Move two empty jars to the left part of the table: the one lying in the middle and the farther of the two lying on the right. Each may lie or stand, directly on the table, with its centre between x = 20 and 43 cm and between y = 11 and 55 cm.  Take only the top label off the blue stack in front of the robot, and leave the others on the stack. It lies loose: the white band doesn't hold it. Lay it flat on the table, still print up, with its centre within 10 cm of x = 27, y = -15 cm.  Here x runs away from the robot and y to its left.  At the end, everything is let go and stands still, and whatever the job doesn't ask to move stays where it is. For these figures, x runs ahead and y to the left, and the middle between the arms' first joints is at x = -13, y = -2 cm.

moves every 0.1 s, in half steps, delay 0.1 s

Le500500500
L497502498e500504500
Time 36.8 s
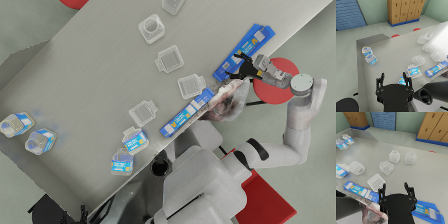C597 R564704277427559534542500591070e633694184 L404675132472559576594501534070e481673046

L492506497503498499500e502508501
L489508498506498499500e502514501
L486512496508496498500e502518504
L480514494509496497500e502524504
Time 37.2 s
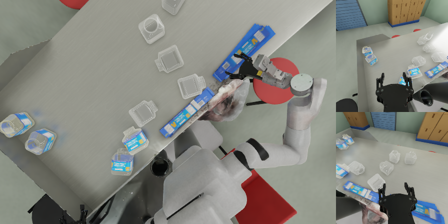C597 R564704277427559534542500591070e633694184 L403676132472558577594500535070e481675046

L478518493511496498500e501526506
L476522496512494496500e503530507
L476528496513494494500e502534508
L474532500515494495500e501538510
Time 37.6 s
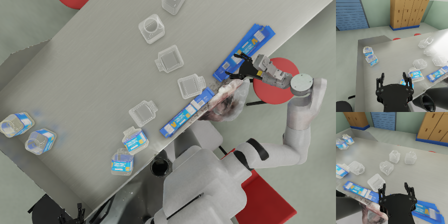C597 R564704277427559534542500591070e633694184 L399680131471553580592495538070e481680047

L471536500515494495500e501542513
L472542506516494494500e497544515
L471546512518494495500e498548518
L474550519519496493500e496550521
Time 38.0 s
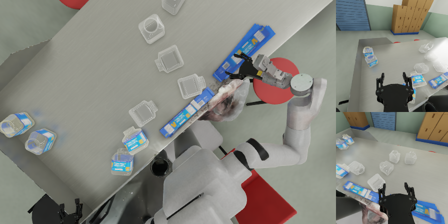C597 R564704277427559534542500591070e633694184 L392690132469544584590487541070e480689050

L475554527520498491500e492550523
L476556537520498491500e490552527
L479560546520498491500e489554531
L482562557520500491500e486556536
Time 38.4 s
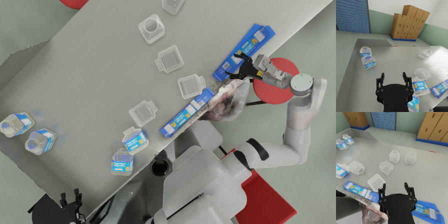C597 R564704277427559534542500591070e633694184 L388700138469535588589477540070e479698054

L486562570520502491500e482554538
L493560584520504491500e479554544
L500558595517506492500e478554548
L507552607517508492500e475552553
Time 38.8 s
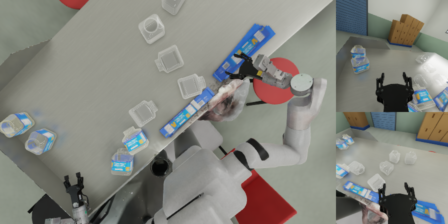C597 R564704277427559534542500591070e633694184 L386713153473526593588468535070e475709062

L515546620519510493500e473548556
L525542631518512495500e471544560
L534534642515514495500e467542565
L544524648514516497500e464538567
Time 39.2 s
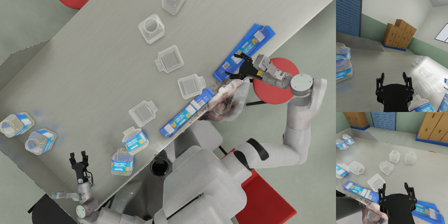C597 R564704277427559534542500591070e633694184 L390724181481515597589460523070e469719075

L556514653514520500500e461532570
L567508658513522502500e459528574
L577498657512522503500e460522576
L590490656510522507500e460516576
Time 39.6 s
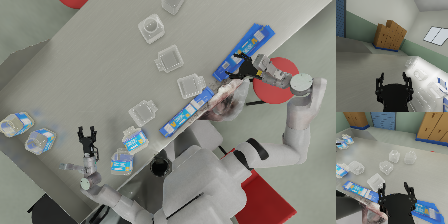C597 R564704277427559534542500591070e633694184 L403726212495506600591460507070e461724090

L600484651511524509500e459510578
L612480644508526513500e458504580
L617480636506526516500e458498580
L622474624507526519500e458490580
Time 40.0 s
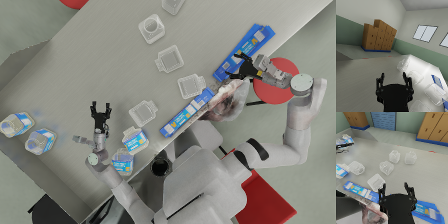C597 R564704277427559534542500591070e633694184 L422724238510501600594467491070e454726103

L627476613506526520500e459484578
L628480600506526523500e460480576
L628484586505526525500e461474575
L624492573503524528500e463468571
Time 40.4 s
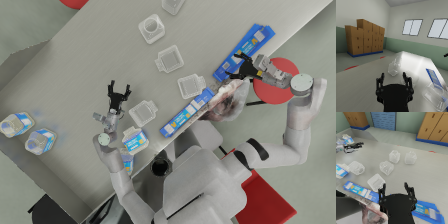C597 R564704277427559534542500591070e633694184 L450720261529500596594484471070e445722120

L619496563504524531500e464464570
L613504550505524532500e465458568
L601512539504522534500e469454563
L589520532503522535500e471452560
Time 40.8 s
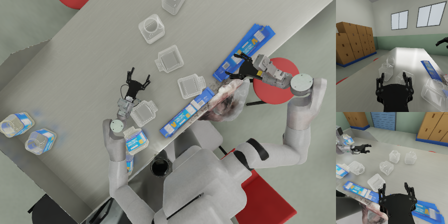C597 R564704277427559534542500591070e633694184 L471720271542505591591503458070e439715132

L577522524505520537500e473450556
L563530517505518537500e476448551
L550536511503518535500e478446548
L533538507503516535500e481444545
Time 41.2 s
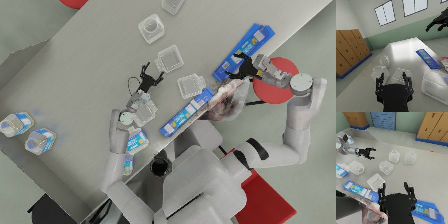C597 R564704277427559534542500591070e633694184 L486726275552514584580526446070e434705143

L521538504505514537500e482444538
L511538502505514537500e486446536
L500536500503512535500e488446533
L488534500503510533500e489448528
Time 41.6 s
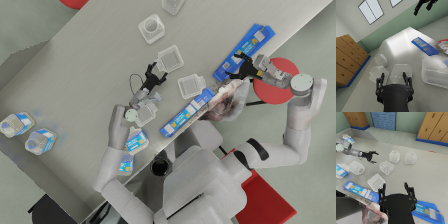C597 R564704277427559534542500591070e633694184 L490734275555525580565546440070e431695150

L482530498504512531500e493450526
L474528500502510530500e495452523
L468524501503508528500e494454520
L468520498504508527500e496458517
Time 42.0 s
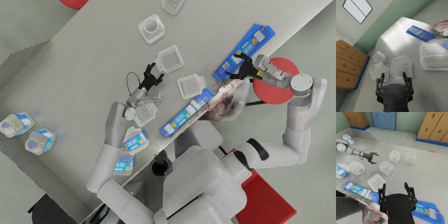C597 R564704277427559534542500591070e633694184 L486741275555535576549560437070e429685155

L466518497502506523500e497462512
L467514500501504520500e498466511
L468510501502504518500e499470509
L474506500502504516500e500476507
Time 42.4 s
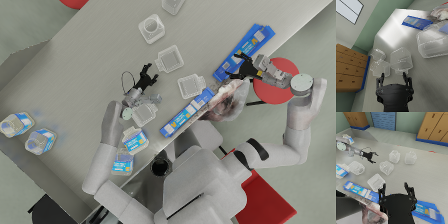C597 R564704277427559534542500591070e633694184 L479744274552542574537567436070e429678158

L477504499501504513500e498480506
L483502501502502508500e499486504
L490502501e501492503
Le501496503
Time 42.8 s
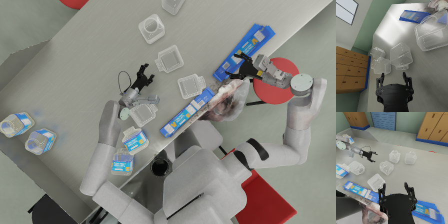C597 R564704277427559534542500591070e633694184 L475745274550545574531571436070e429675159

hold
hold
hold
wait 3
L502508508500500500475
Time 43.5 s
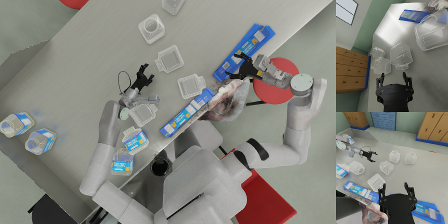C597 R564704277427559534542500591070e633694184 L475745274550545574531571436070e429675160

L505518515500500500474
L509526515499500502483
L506520509
L506518509
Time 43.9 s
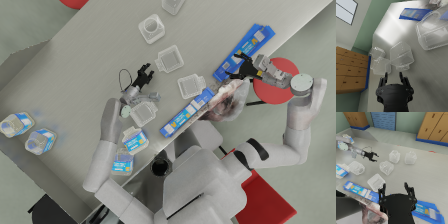C597 R564704277427559534542500591070e633694184 L476748277550545574530571436045e431677162

L504524512
L508528513
L507530514
L507530514498502499500
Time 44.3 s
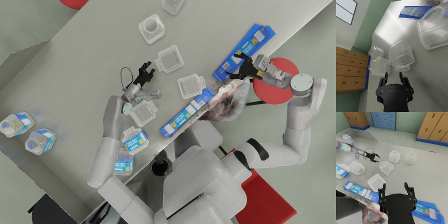C597 R564704277427559534542500591070e633694184 L477752280549545574530571437045e435680165

L507530514
L506524513
L510522514
L512520518
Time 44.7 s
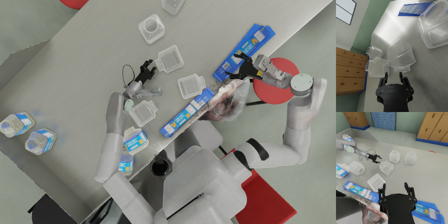C597 R564704277427559534542500591070e633694184 L478757283550545574529571436045e440684168

L514520519
L514520519e533532512
L512518515e526530507
L512514515
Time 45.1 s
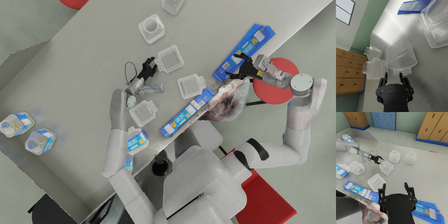C597 R564704277427559534542500591070e633694184 L481760287550546573529571436045e445688171

L512512515
L508508510500500500460
L503504502500500500460
L500504500498500499468
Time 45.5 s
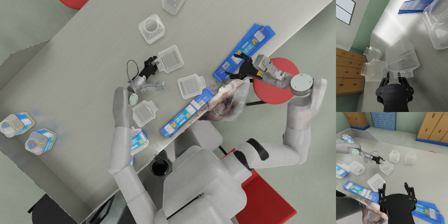C597 R564704277427559534542500591070e633694184 L482761289550545573529571436022e450691173

L501504498498500499488
hold
hold
hold
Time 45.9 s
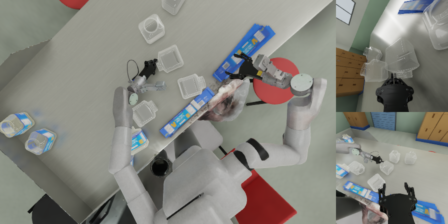C597 R564704277427559534542500591070e633694184 L483761289551546573529571436002e450691173

L498478499
L498454499
L498420503
L499402502
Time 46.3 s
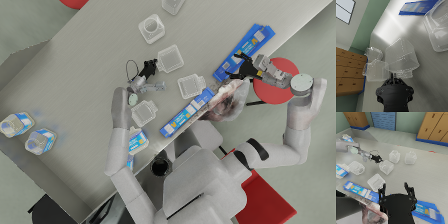C597 R564704277427559534542500591070e633694184 L483754289550546573530570435002e444686171

L501392503
L501392503e461452479
L501406503e470462483
L498418503
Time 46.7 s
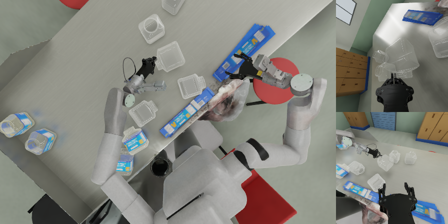C597 R564704277427559534542500591070e633694184 L483735289550546573530570435002e437677168

L499454502
L499480502
hold
hold
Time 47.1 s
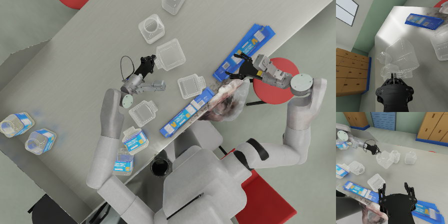C597 R564704277427559534542500591070e633694184 L483729289551546573530570436002e435674167

hold
L485502497500498500498e494502494
L442512491501492498498e481508478
L384528477503484495498e466516457
L324548455502474494498e451522432
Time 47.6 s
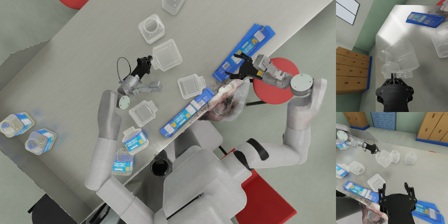C597 R564704277427559534542500591070e633694184 L475730288549544575532571437002e432674163

L280568424499466494498e445526409
L252576389499462494498e443528389
L239584352499460494498e449526374
L236586315498458496498e459520361
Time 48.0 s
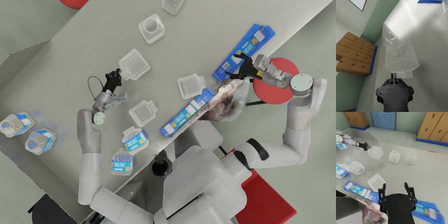C597 R564704277427559534542500591070e633694184 L431742271532541585549570448002e422679146

L345556375497474501498e479510415
L357548357497474501498e487504410
L335544302500468500498e489500381
L361546340493472503498e494500410
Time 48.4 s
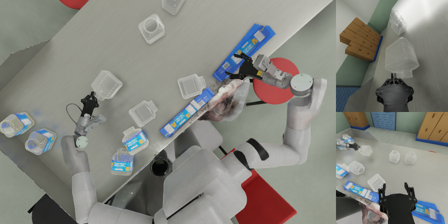C597 R564704277427559534542500591070e633694184 L394752240514540590560570460002e417681125

L390534338493476503498e501494417
L388518306499474502498e508488400
L364526254492466505498e516482384
L405514293492472505498e518480407
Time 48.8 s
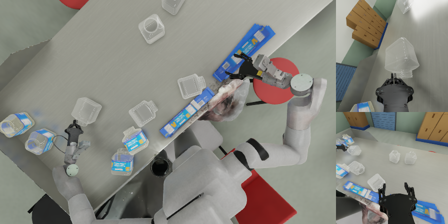C597 R564704277427559534542500591070e633694184 L368758201495543590565570470002e417679104

L441504345495480504498e517482433
L470502407498490503498e511490462
L489502462e504496486
L498502492
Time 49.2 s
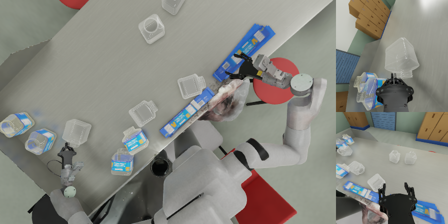C597 R564704277427559534542500591070e633694184 L356759174483545588566571476002e420676092

hold
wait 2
L500506500
L500510500
L503516499
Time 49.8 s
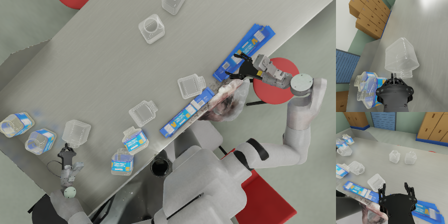C597 R564704277427559534542500591070e633694184 L356759174483545588566571476002e420677092

L503516499
L503510499498500499533
L500504500498500499533
L500502500500500500525
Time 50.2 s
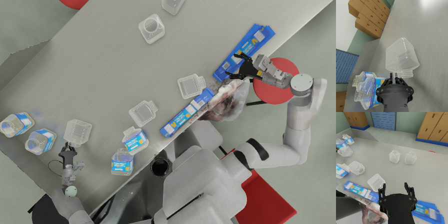C597 R564704277427559534542500591070e633694184 L356761174483545587566571476018e420678093

L500500500500500500507
hold
hold
hold
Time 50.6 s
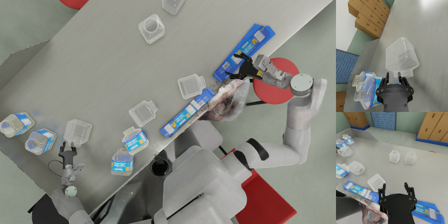C597 R564704277427559534542500591070e633694184 L356761174483546587566571476034e420677092

L504490486
L507480471
L507448457501498496500
L512422453501498491500
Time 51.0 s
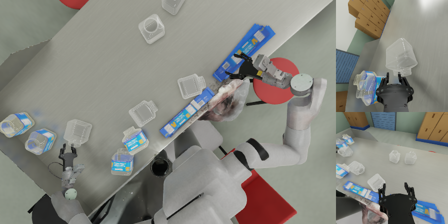C597 R564704277427559534542500591070e633694184 L359758169484547587568569475034e422674087

L507396467505496489500
L508386481505494484500
L509382489505496484500
L508380488506496487500
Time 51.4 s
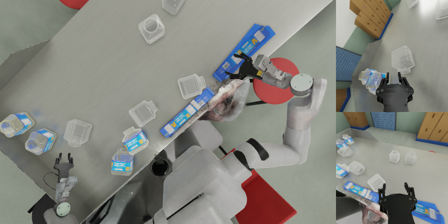C597 R564704277427559534542500591070e633694184 L361740163487548587575562477034e428666075

L508382488505494484500
L508384488505494484500
L509382489506496487500
L510384488504496486500
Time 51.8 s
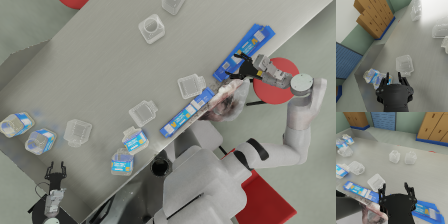C597 R564704277427559534542500591070e633694184 L364719160490548587584551481034e435663066

L509384487505496484500
L509384487505496484500
L509384487504496486500
L510384488504496486500
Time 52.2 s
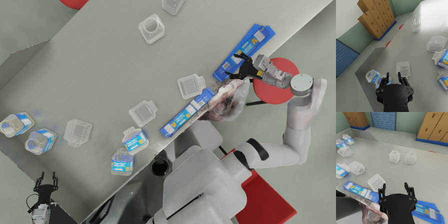C597 R564704277427559534542500591070e633694184 L367697157494548588590540484034e439662062

L509398489505496489500
L507410490505496489500
L502448494503498495500
L497478501
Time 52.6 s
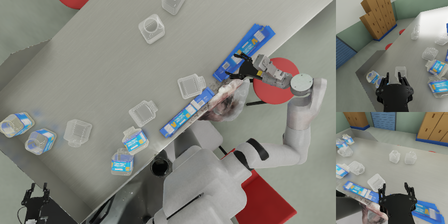C597 R564704277427559534542500591070e632694184 L369678155496546589594531488034e440663062

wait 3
R497502501e499502502
R490508501499498502500e497506505
R477514502498494506500e494514513
R463520505497492508500e490520520
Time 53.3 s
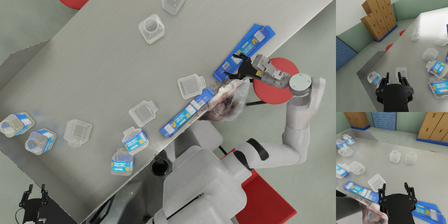C597 R563705277426559533541501591070e632695185 L369678155496546589594532487034e440663062

R452526504496490509500e487526527
R440532504495486511500e482532531
R428536501494484513500e478534538
R414536497496480514500e476536541
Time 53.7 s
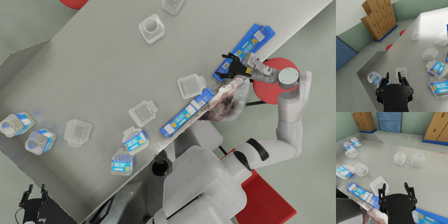C597 R553711277420555524533507594070e629700190 L369677155496546589594532488034e440663062

R404536493497478512500e472536546
R396538487497476512500e468536553
R389536480498474511500e464534555
R384536473497470508500e461532560
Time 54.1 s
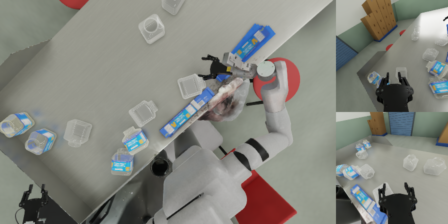C597 R530722274412548507515513598070e622708201 L369677155496546589594532488034e440663062

R383534464500468507500e459526564
R384534455502468504500e459522564
R390534450503466502500e457516563
R396534447506466502500e456512564
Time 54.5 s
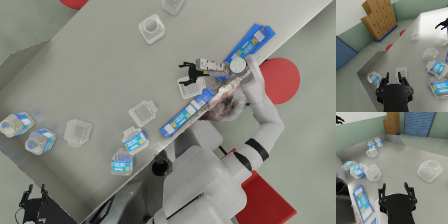C597 R510729265412546489494513599070e616712211 L369677155496546589594532488034e440663062

R404536445508466498500e457506563
R417538441509466494500e457502563
R429538444512468493500e459498559
R440538449512470493500e462494554
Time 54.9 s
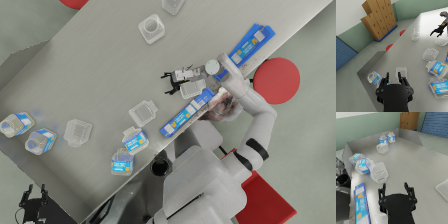C597 R492738253418549470471509595070e607713223 L369677155496546589594532488034e440663062

R454540453513472492500e466490552
R464540460515474491500e469488547
R474538466513478492500e474486540
R481536474512480493500e477486535
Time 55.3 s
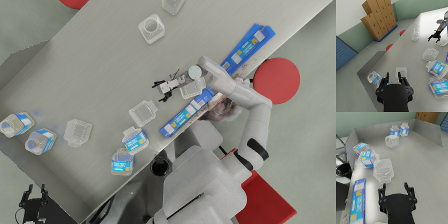C597 R483747242428557459453504588070e601712232 L368677155496546589594532488034e440663062

R489532483512484493500e480488530
R493526488509488494500e485490523
R497518493508490495500e488492518
R499512497505494496500e492494512
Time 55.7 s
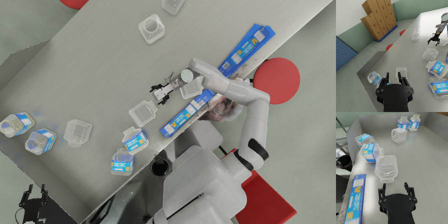C597 R481753238436563456444501583070e597710237 L368677155496546589594532488034e440663062

Re497496505
hold
hold
hold
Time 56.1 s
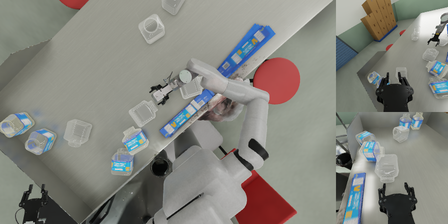C597 R481754238437564456442500582070e596709238 L368677155496546589594532488034e440663062

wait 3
R495510497500500500475
R490520493500500500475
R489516491499500502484
R489514491
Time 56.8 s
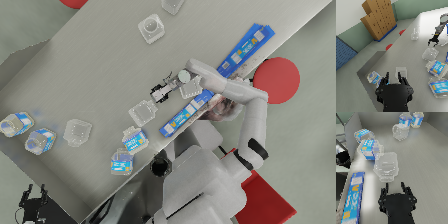C597 R481757238438565456443500582047e596710238 L368677155496546589594532488034e440663062

R488520490
R485524486
R485524486e490504501
R485522486e490504501
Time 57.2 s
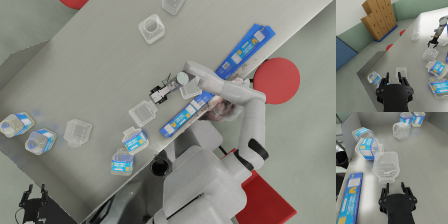C597 R478762235437564456443500582046e593712237 L368677155496546589594532488034e440663062

R484520487
R480518487
R478518486
R483512489
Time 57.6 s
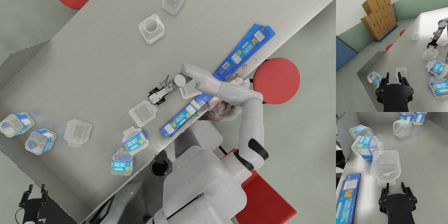C597 R476766234438565456443501582046e591713237 L368677155496546589594532488034e440663062

R486508489
R485508490
R488504492501500503460
R493498496501500503460
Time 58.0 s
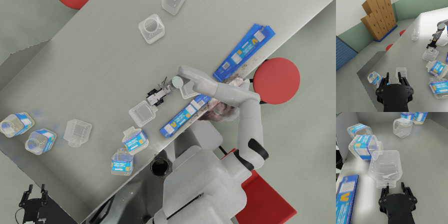C597 R473768232437564456443500582033e589714236 L368677155496546589594532488034e440663062

R497498498500500500468
R498498496500500500488
R498498496
R498498496
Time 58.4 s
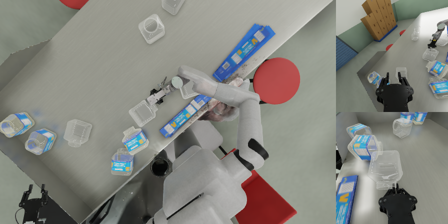C597 R473768232437565456443500582004e589714236 L368677155496546589594532488034e440663062

hold
R499476497
R501454498
R499424504
R498406506
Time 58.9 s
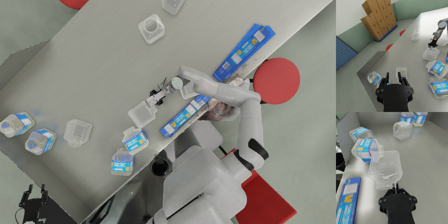C597 R473760231438565456443501582004e590713237 L368677155496546589594532488034e440663062

R498394506
R498396506
R498410506
R498424506
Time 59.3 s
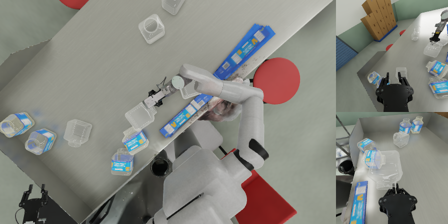C597 R473743231438565456443501582004e591709241 L368677155496546589594532488034e440663062

R499456504
R498482503e501486513
R501496503e503490509
R501500506
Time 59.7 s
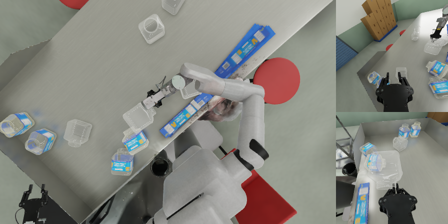C597 R473736231437564456443500582004e590707243 L368677155496546589594532488034e440663062

hold
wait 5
R489504502499502502497e491504499
R457522508493508503497e470516495
R414544511491516503497e439528491
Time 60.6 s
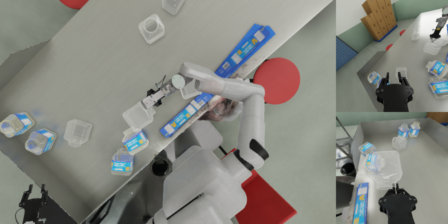C597 R471737233436564457444500583004e588707244 L368677155496546589594532488034e440663062

R384564506489522502497e412536486
R367574492490522501497e393534478
R360582476492520497497e382528473
R368580462498516496497e381518470
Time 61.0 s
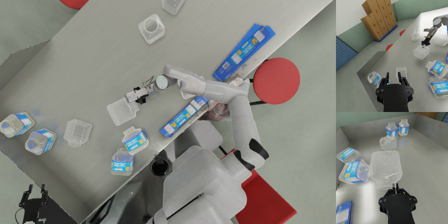C597 R448751235429561465459505591004e572713240 L368677155496546589594532488034e440663062

R388570456502512494497e394508469
R415552459503508495497e413502472
R445528471e444498480
R475508484e475498491
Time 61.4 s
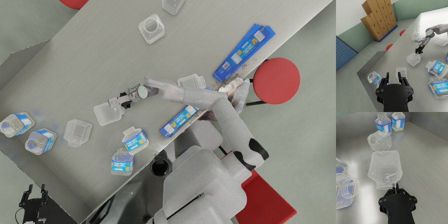C597 R429765229429564472467505594004e554715235 L368677155496546589594532488034e440663062

R492500497
hold
hold
R498498496
R498498496
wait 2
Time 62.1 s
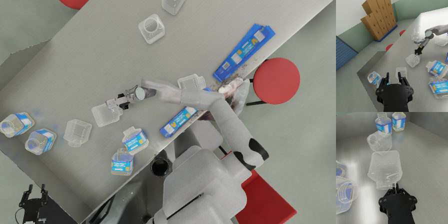C597 R427765228429564472467505594004e551715235 L368677155496546589594532488034e440663062

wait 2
R500506500
R500510500
R500514500
R500516500
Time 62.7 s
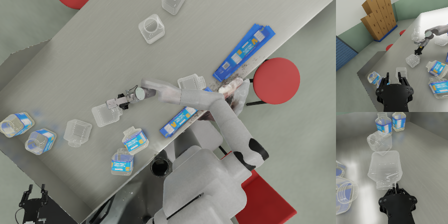C597 R426766228429564471467505594004e551715234 L368677155496546589594532488034e440663062

R503512499501500498532
R503506499501500498532
R503504499501500498525
R503502499500500500507
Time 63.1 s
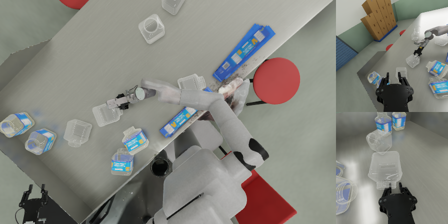C597 R426767228429564472467505594032e551715234 L368677155496546589594532488034e440663062

hold
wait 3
R510492507
R520484510
R530460512
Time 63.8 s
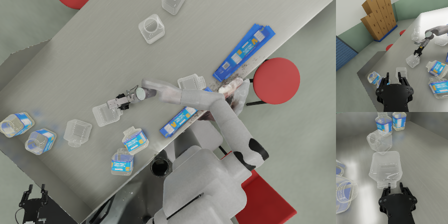C597 R428766228429564472467504594035e553715235 L368677155496546589594532488034e440663062

R536442514
R521422511500500500535
R508414505501500498535
R499422502502500501523
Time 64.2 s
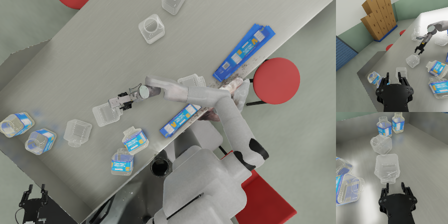C597 R433755230430565472467506594056e558714238 L368677155496546589594532488034e440663062

R496438502501500503506
R499470502
R499488502
hold
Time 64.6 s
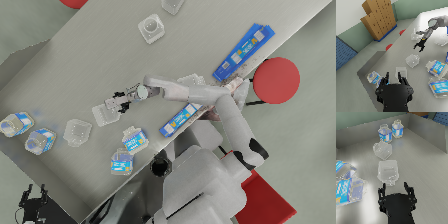C597 R433745230429565472467505594070e558712241 L368677155496546589594532488034e440663062

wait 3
R509508494503498499500e508498503
R535528475511492498500e530498510
R574558445520482494500e558496516
R614584412523472491500e583490518
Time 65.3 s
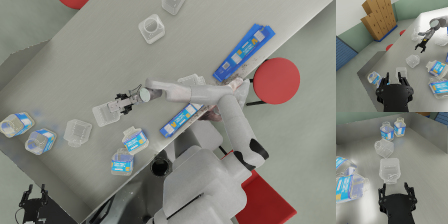C597 R437748226431567473463500593070e562711242 L368677155496546589594532488034e440663062

R650596383519468489500e600482519
R678592363513466487500e608474518
R694574352503466485500e603468514
R685548362495472485500e592464509
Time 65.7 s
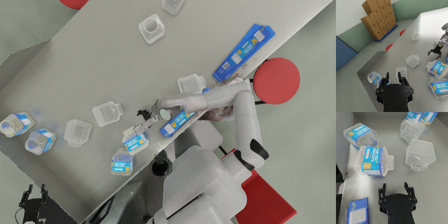C597 R467765202442575467443492582070e580708246 L368677155496546589594532488034e440663062

R651524388492480487500e571468505
R596508429493488493500e544478502
R540502471497496498500e519490500
R510502492
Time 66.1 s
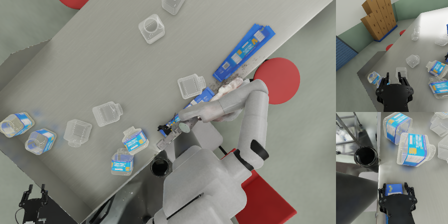C597 R492769183452577457433500574070e593702247 L368677155496546589594532488034e440663062

hold
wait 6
R498502499
R497504501
R497506501
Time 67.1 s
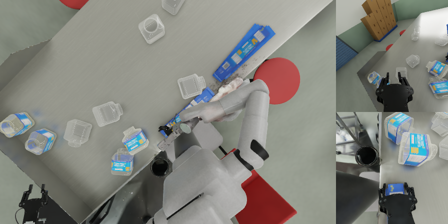C597 R493770182452576457433500574070e593702247 L368677155496546589594532488034e440663062

R497506501
R497506498
R497506498
R496506499500498500500
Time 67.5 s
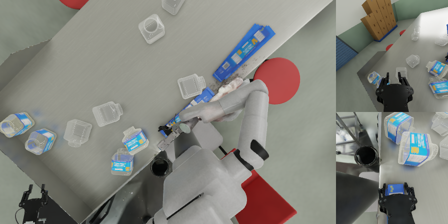C597 R493770182452577457433500574070e593703247 L368677155496546589594532488034e440663062

R496506499
R494506501
R496506502
R496506502
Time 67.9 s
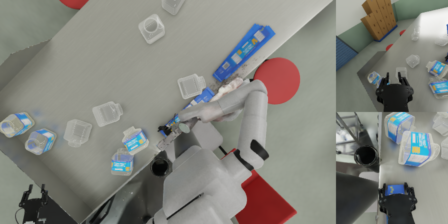C597 R492772182452576457432500574070e592703246 L368677155496546589594532488034e440663062

R497506501
R499506502
R499506502
R500508500
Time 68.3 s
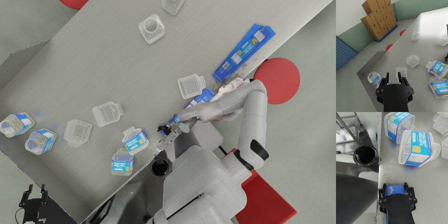C597 R492772182452576457432500574070e592704246 L368677155496546589594532488034e440663062

R500508500
R500508500
R499506502
R500506500
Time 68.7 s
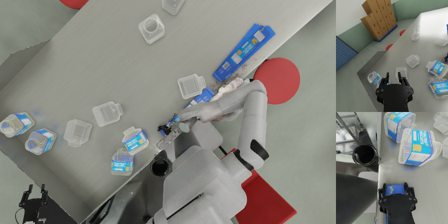C597 R492774182452576457432500574070e592704246 L368677155496546589594532488034e440663062

R500508500
R500508500
R499508502
R497508501
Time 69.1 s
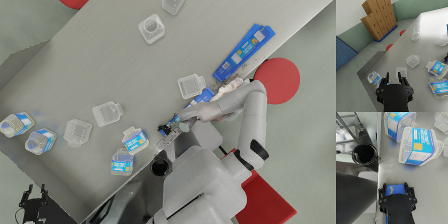C597 R492775182452576457432500574070e591704246 L368677155496546589594532488034e440663062

R500508500
R500506500
R500508500
R500508500
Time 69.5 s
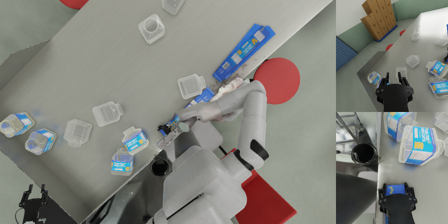C597 R492776182452576457432500574070e591704246 L368677155496546589594532488034e440663062

R500508500
R500500500
R500500500
hold
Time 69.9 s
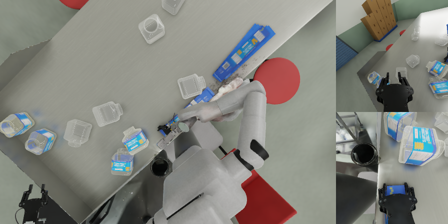C597 R492776182452576456432499574070e591705246 L368677155496546589594532488034e440663062

hold
hold
R501488503
R501476506
R498480506500498500480
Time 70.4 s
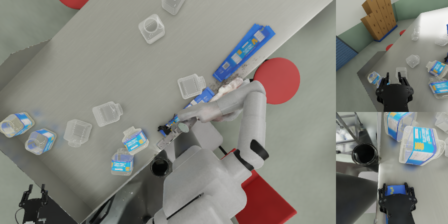C597 R492775181453577456432500574070e591704246 L368677155496546589594532488034e440663062

R498494506500498500480
R499500504500500500487
R499500504500502500491
R498500503500500500491
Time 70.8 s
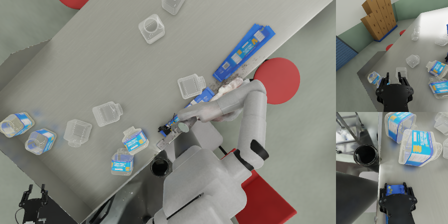C597 R492773182453576456432500573061e591704246 L368677155496546589594532488034e440663062

R499500502500500500491
hold
hold
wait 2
R491480496495502508490
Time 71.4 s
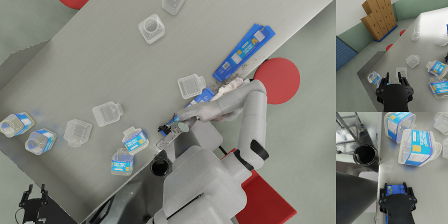C597 R492773182453576456432500573061e592703246 L368677155496546589594532488034e440663062

R483460494487504516490
R477440492481504521490
R470430490476504525490
R469426492476506525490
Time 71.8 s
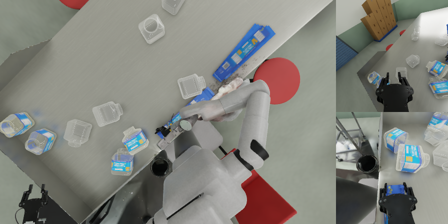C597 R487763181442564450434499575061e595702246 L368677155496546589594532488034e440663062

R469426492476508525490
R466424502479514525490
R465424510482518524490
R463430524487524520490
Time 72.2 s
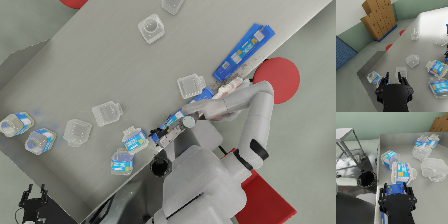C597 R478744181425540447442499581061e599701245 L368677155496546589594532488034e440663062

R463438535490530515490
R464444544493534510490
R467452548496536507490
R468454546497534505490
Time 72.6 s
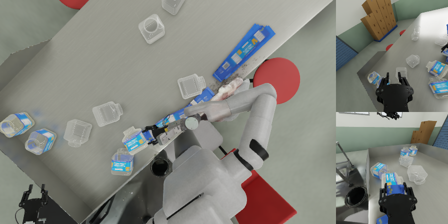C597 R470734190413532464461498592061e601702243 L368677155496546589594532488034e440663062

R466452545495534504490
R465450546497534505490
R466450545496534507490
R470458535496530507490
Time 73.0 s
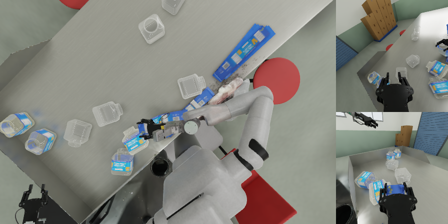C597 R463725202405529488487499599061e600706240 L368677155496546589594532488034e440663062

R474464529497524505490
R485480512498512503490
R494490498
R501500496
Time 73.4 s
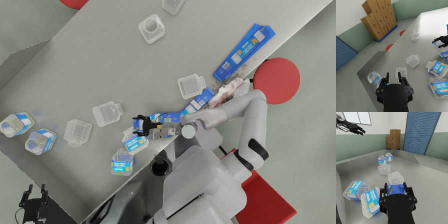C597 R459719207403526501501500600061e596711236 L368677155496546589594532488034e440663062

hold
hold
R497508505499502497490e494502501
R487528527498506492490e486504503
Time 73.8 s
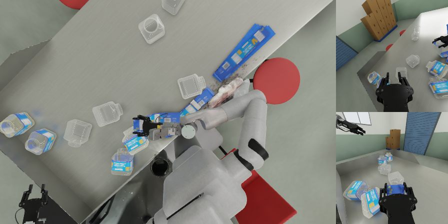C597 R459719207403526501501500600061e595711236 L368677155496546589594532488034e440663062

R473558556497514486490e474506507
R463580590498522482490e459508512
R458598613495526478490e448508514
R456606634495532475490e439506517
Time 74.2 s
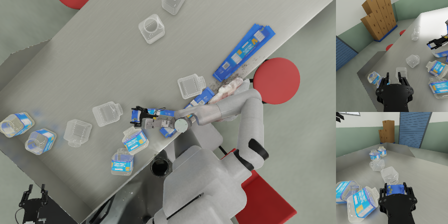C597 R453736223409539513516503599061e588712238 L368677155496546589594532488034e440663062

R461604649494538472490e429502518
R467598653492540471490e423498519
R476590654492540471490e421494518
R487578649491540473490e421488518
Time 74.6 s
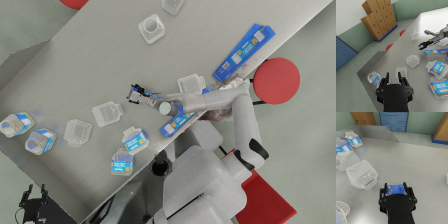C597 R448756250424557531540504591061e577713241 L368677155496546589594532488034e440663062

R494562637489540476490e425484516
R500546621490536479490e431482515
R504532600492532483490e437480512
R505520580493528486490e449482509
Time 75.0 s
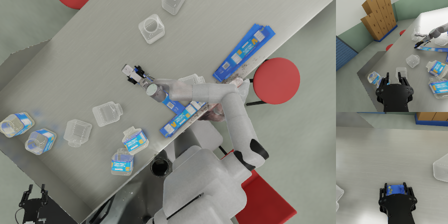C597 R449770276446572544565502576060e563710244 L368677155496546589594532488034e440663062

R505514555495520490490e461484505
R501504532497510493490e476490504
R498500513e489496502
R498498503
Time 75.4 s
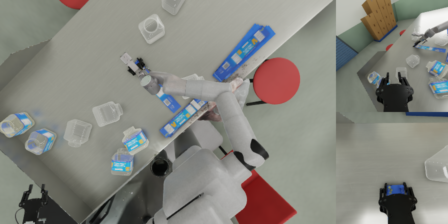C597 R450773285457577547573500568060e556708245 L368677155496546589594532488034e440663062

hold
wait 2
R495502504
R493508507
R493512507
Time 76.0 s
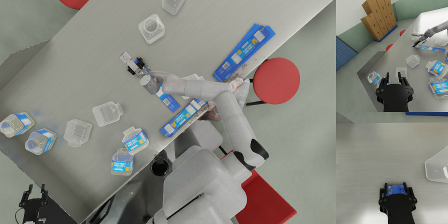C597 R450773286457577547573500568060e555707245 L368677155496546589594532488034e440663062

R493512507
R495506504500500500514
R497502501500502500511
R500502500500500500508
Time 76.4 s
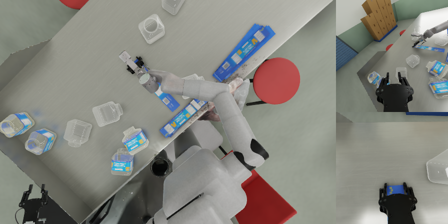C597 R449775287457577547574500568068e554707245 L368677155496546589594532488034e440663062

hold
hold
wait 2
R502482501
R500464500
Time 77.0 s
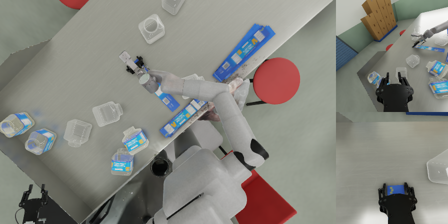C597 R449775287457577547574499568070e556707245 L368677155496546589594532488034e440663062

R510436485505494508500
R523416472508486513500
R541418460508482513500
R547422454510480514500
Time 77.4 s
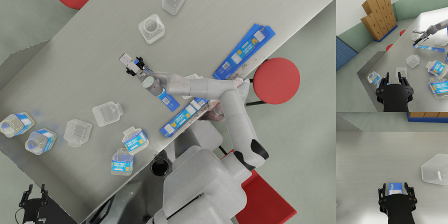C597 R451761283449572547569501572070e563706248 L368677155496546589594532488034e440663062

R550424449512478515500
R552424450512478515500
R552424450512478515500
R550424452512478515500
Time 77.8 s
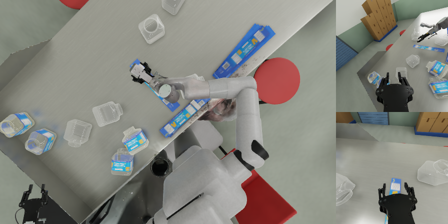C597 R460745273435562544557501582070e582701251 L368677155496546589594532488034e440663062

R543438459510482511500
R537450469508486510500
R521474483504494505500
R510494495
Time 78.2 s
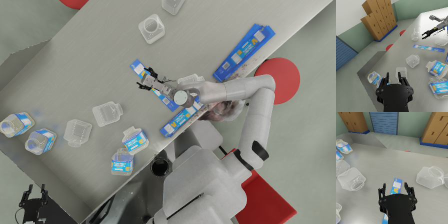C597 R467733265425553539546500589070e595694252 L368677155496546589594532488034e440663062

hold
hold
hold
hold
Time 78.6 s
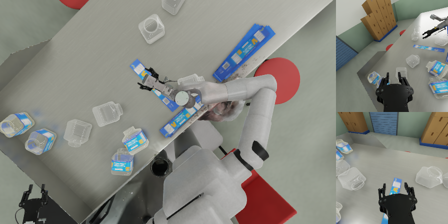C597 R468732265425553539547500589070e596694252 L368677155496546589594532488034e440663062

hold
hold
hold
hold
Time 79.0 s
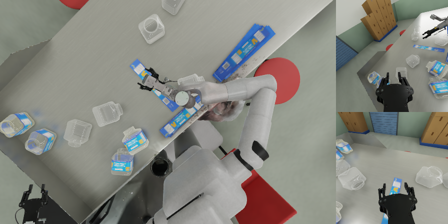C597 R468732265425553539546500589070e596694252 L368677155496546589594532488034e440663062

hold
hold
hold
hold
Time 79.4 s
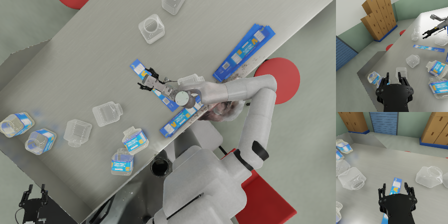C597 R468732265425553539546500589070e596694252 L368677155496546589594532488034e440663062

hold
hold
hold
hold
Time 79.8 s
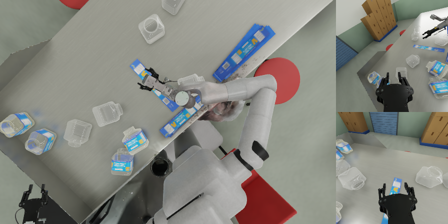C597 R468732265425553539546500589070e596694252 L368677155496546589594532488034e440663062

done
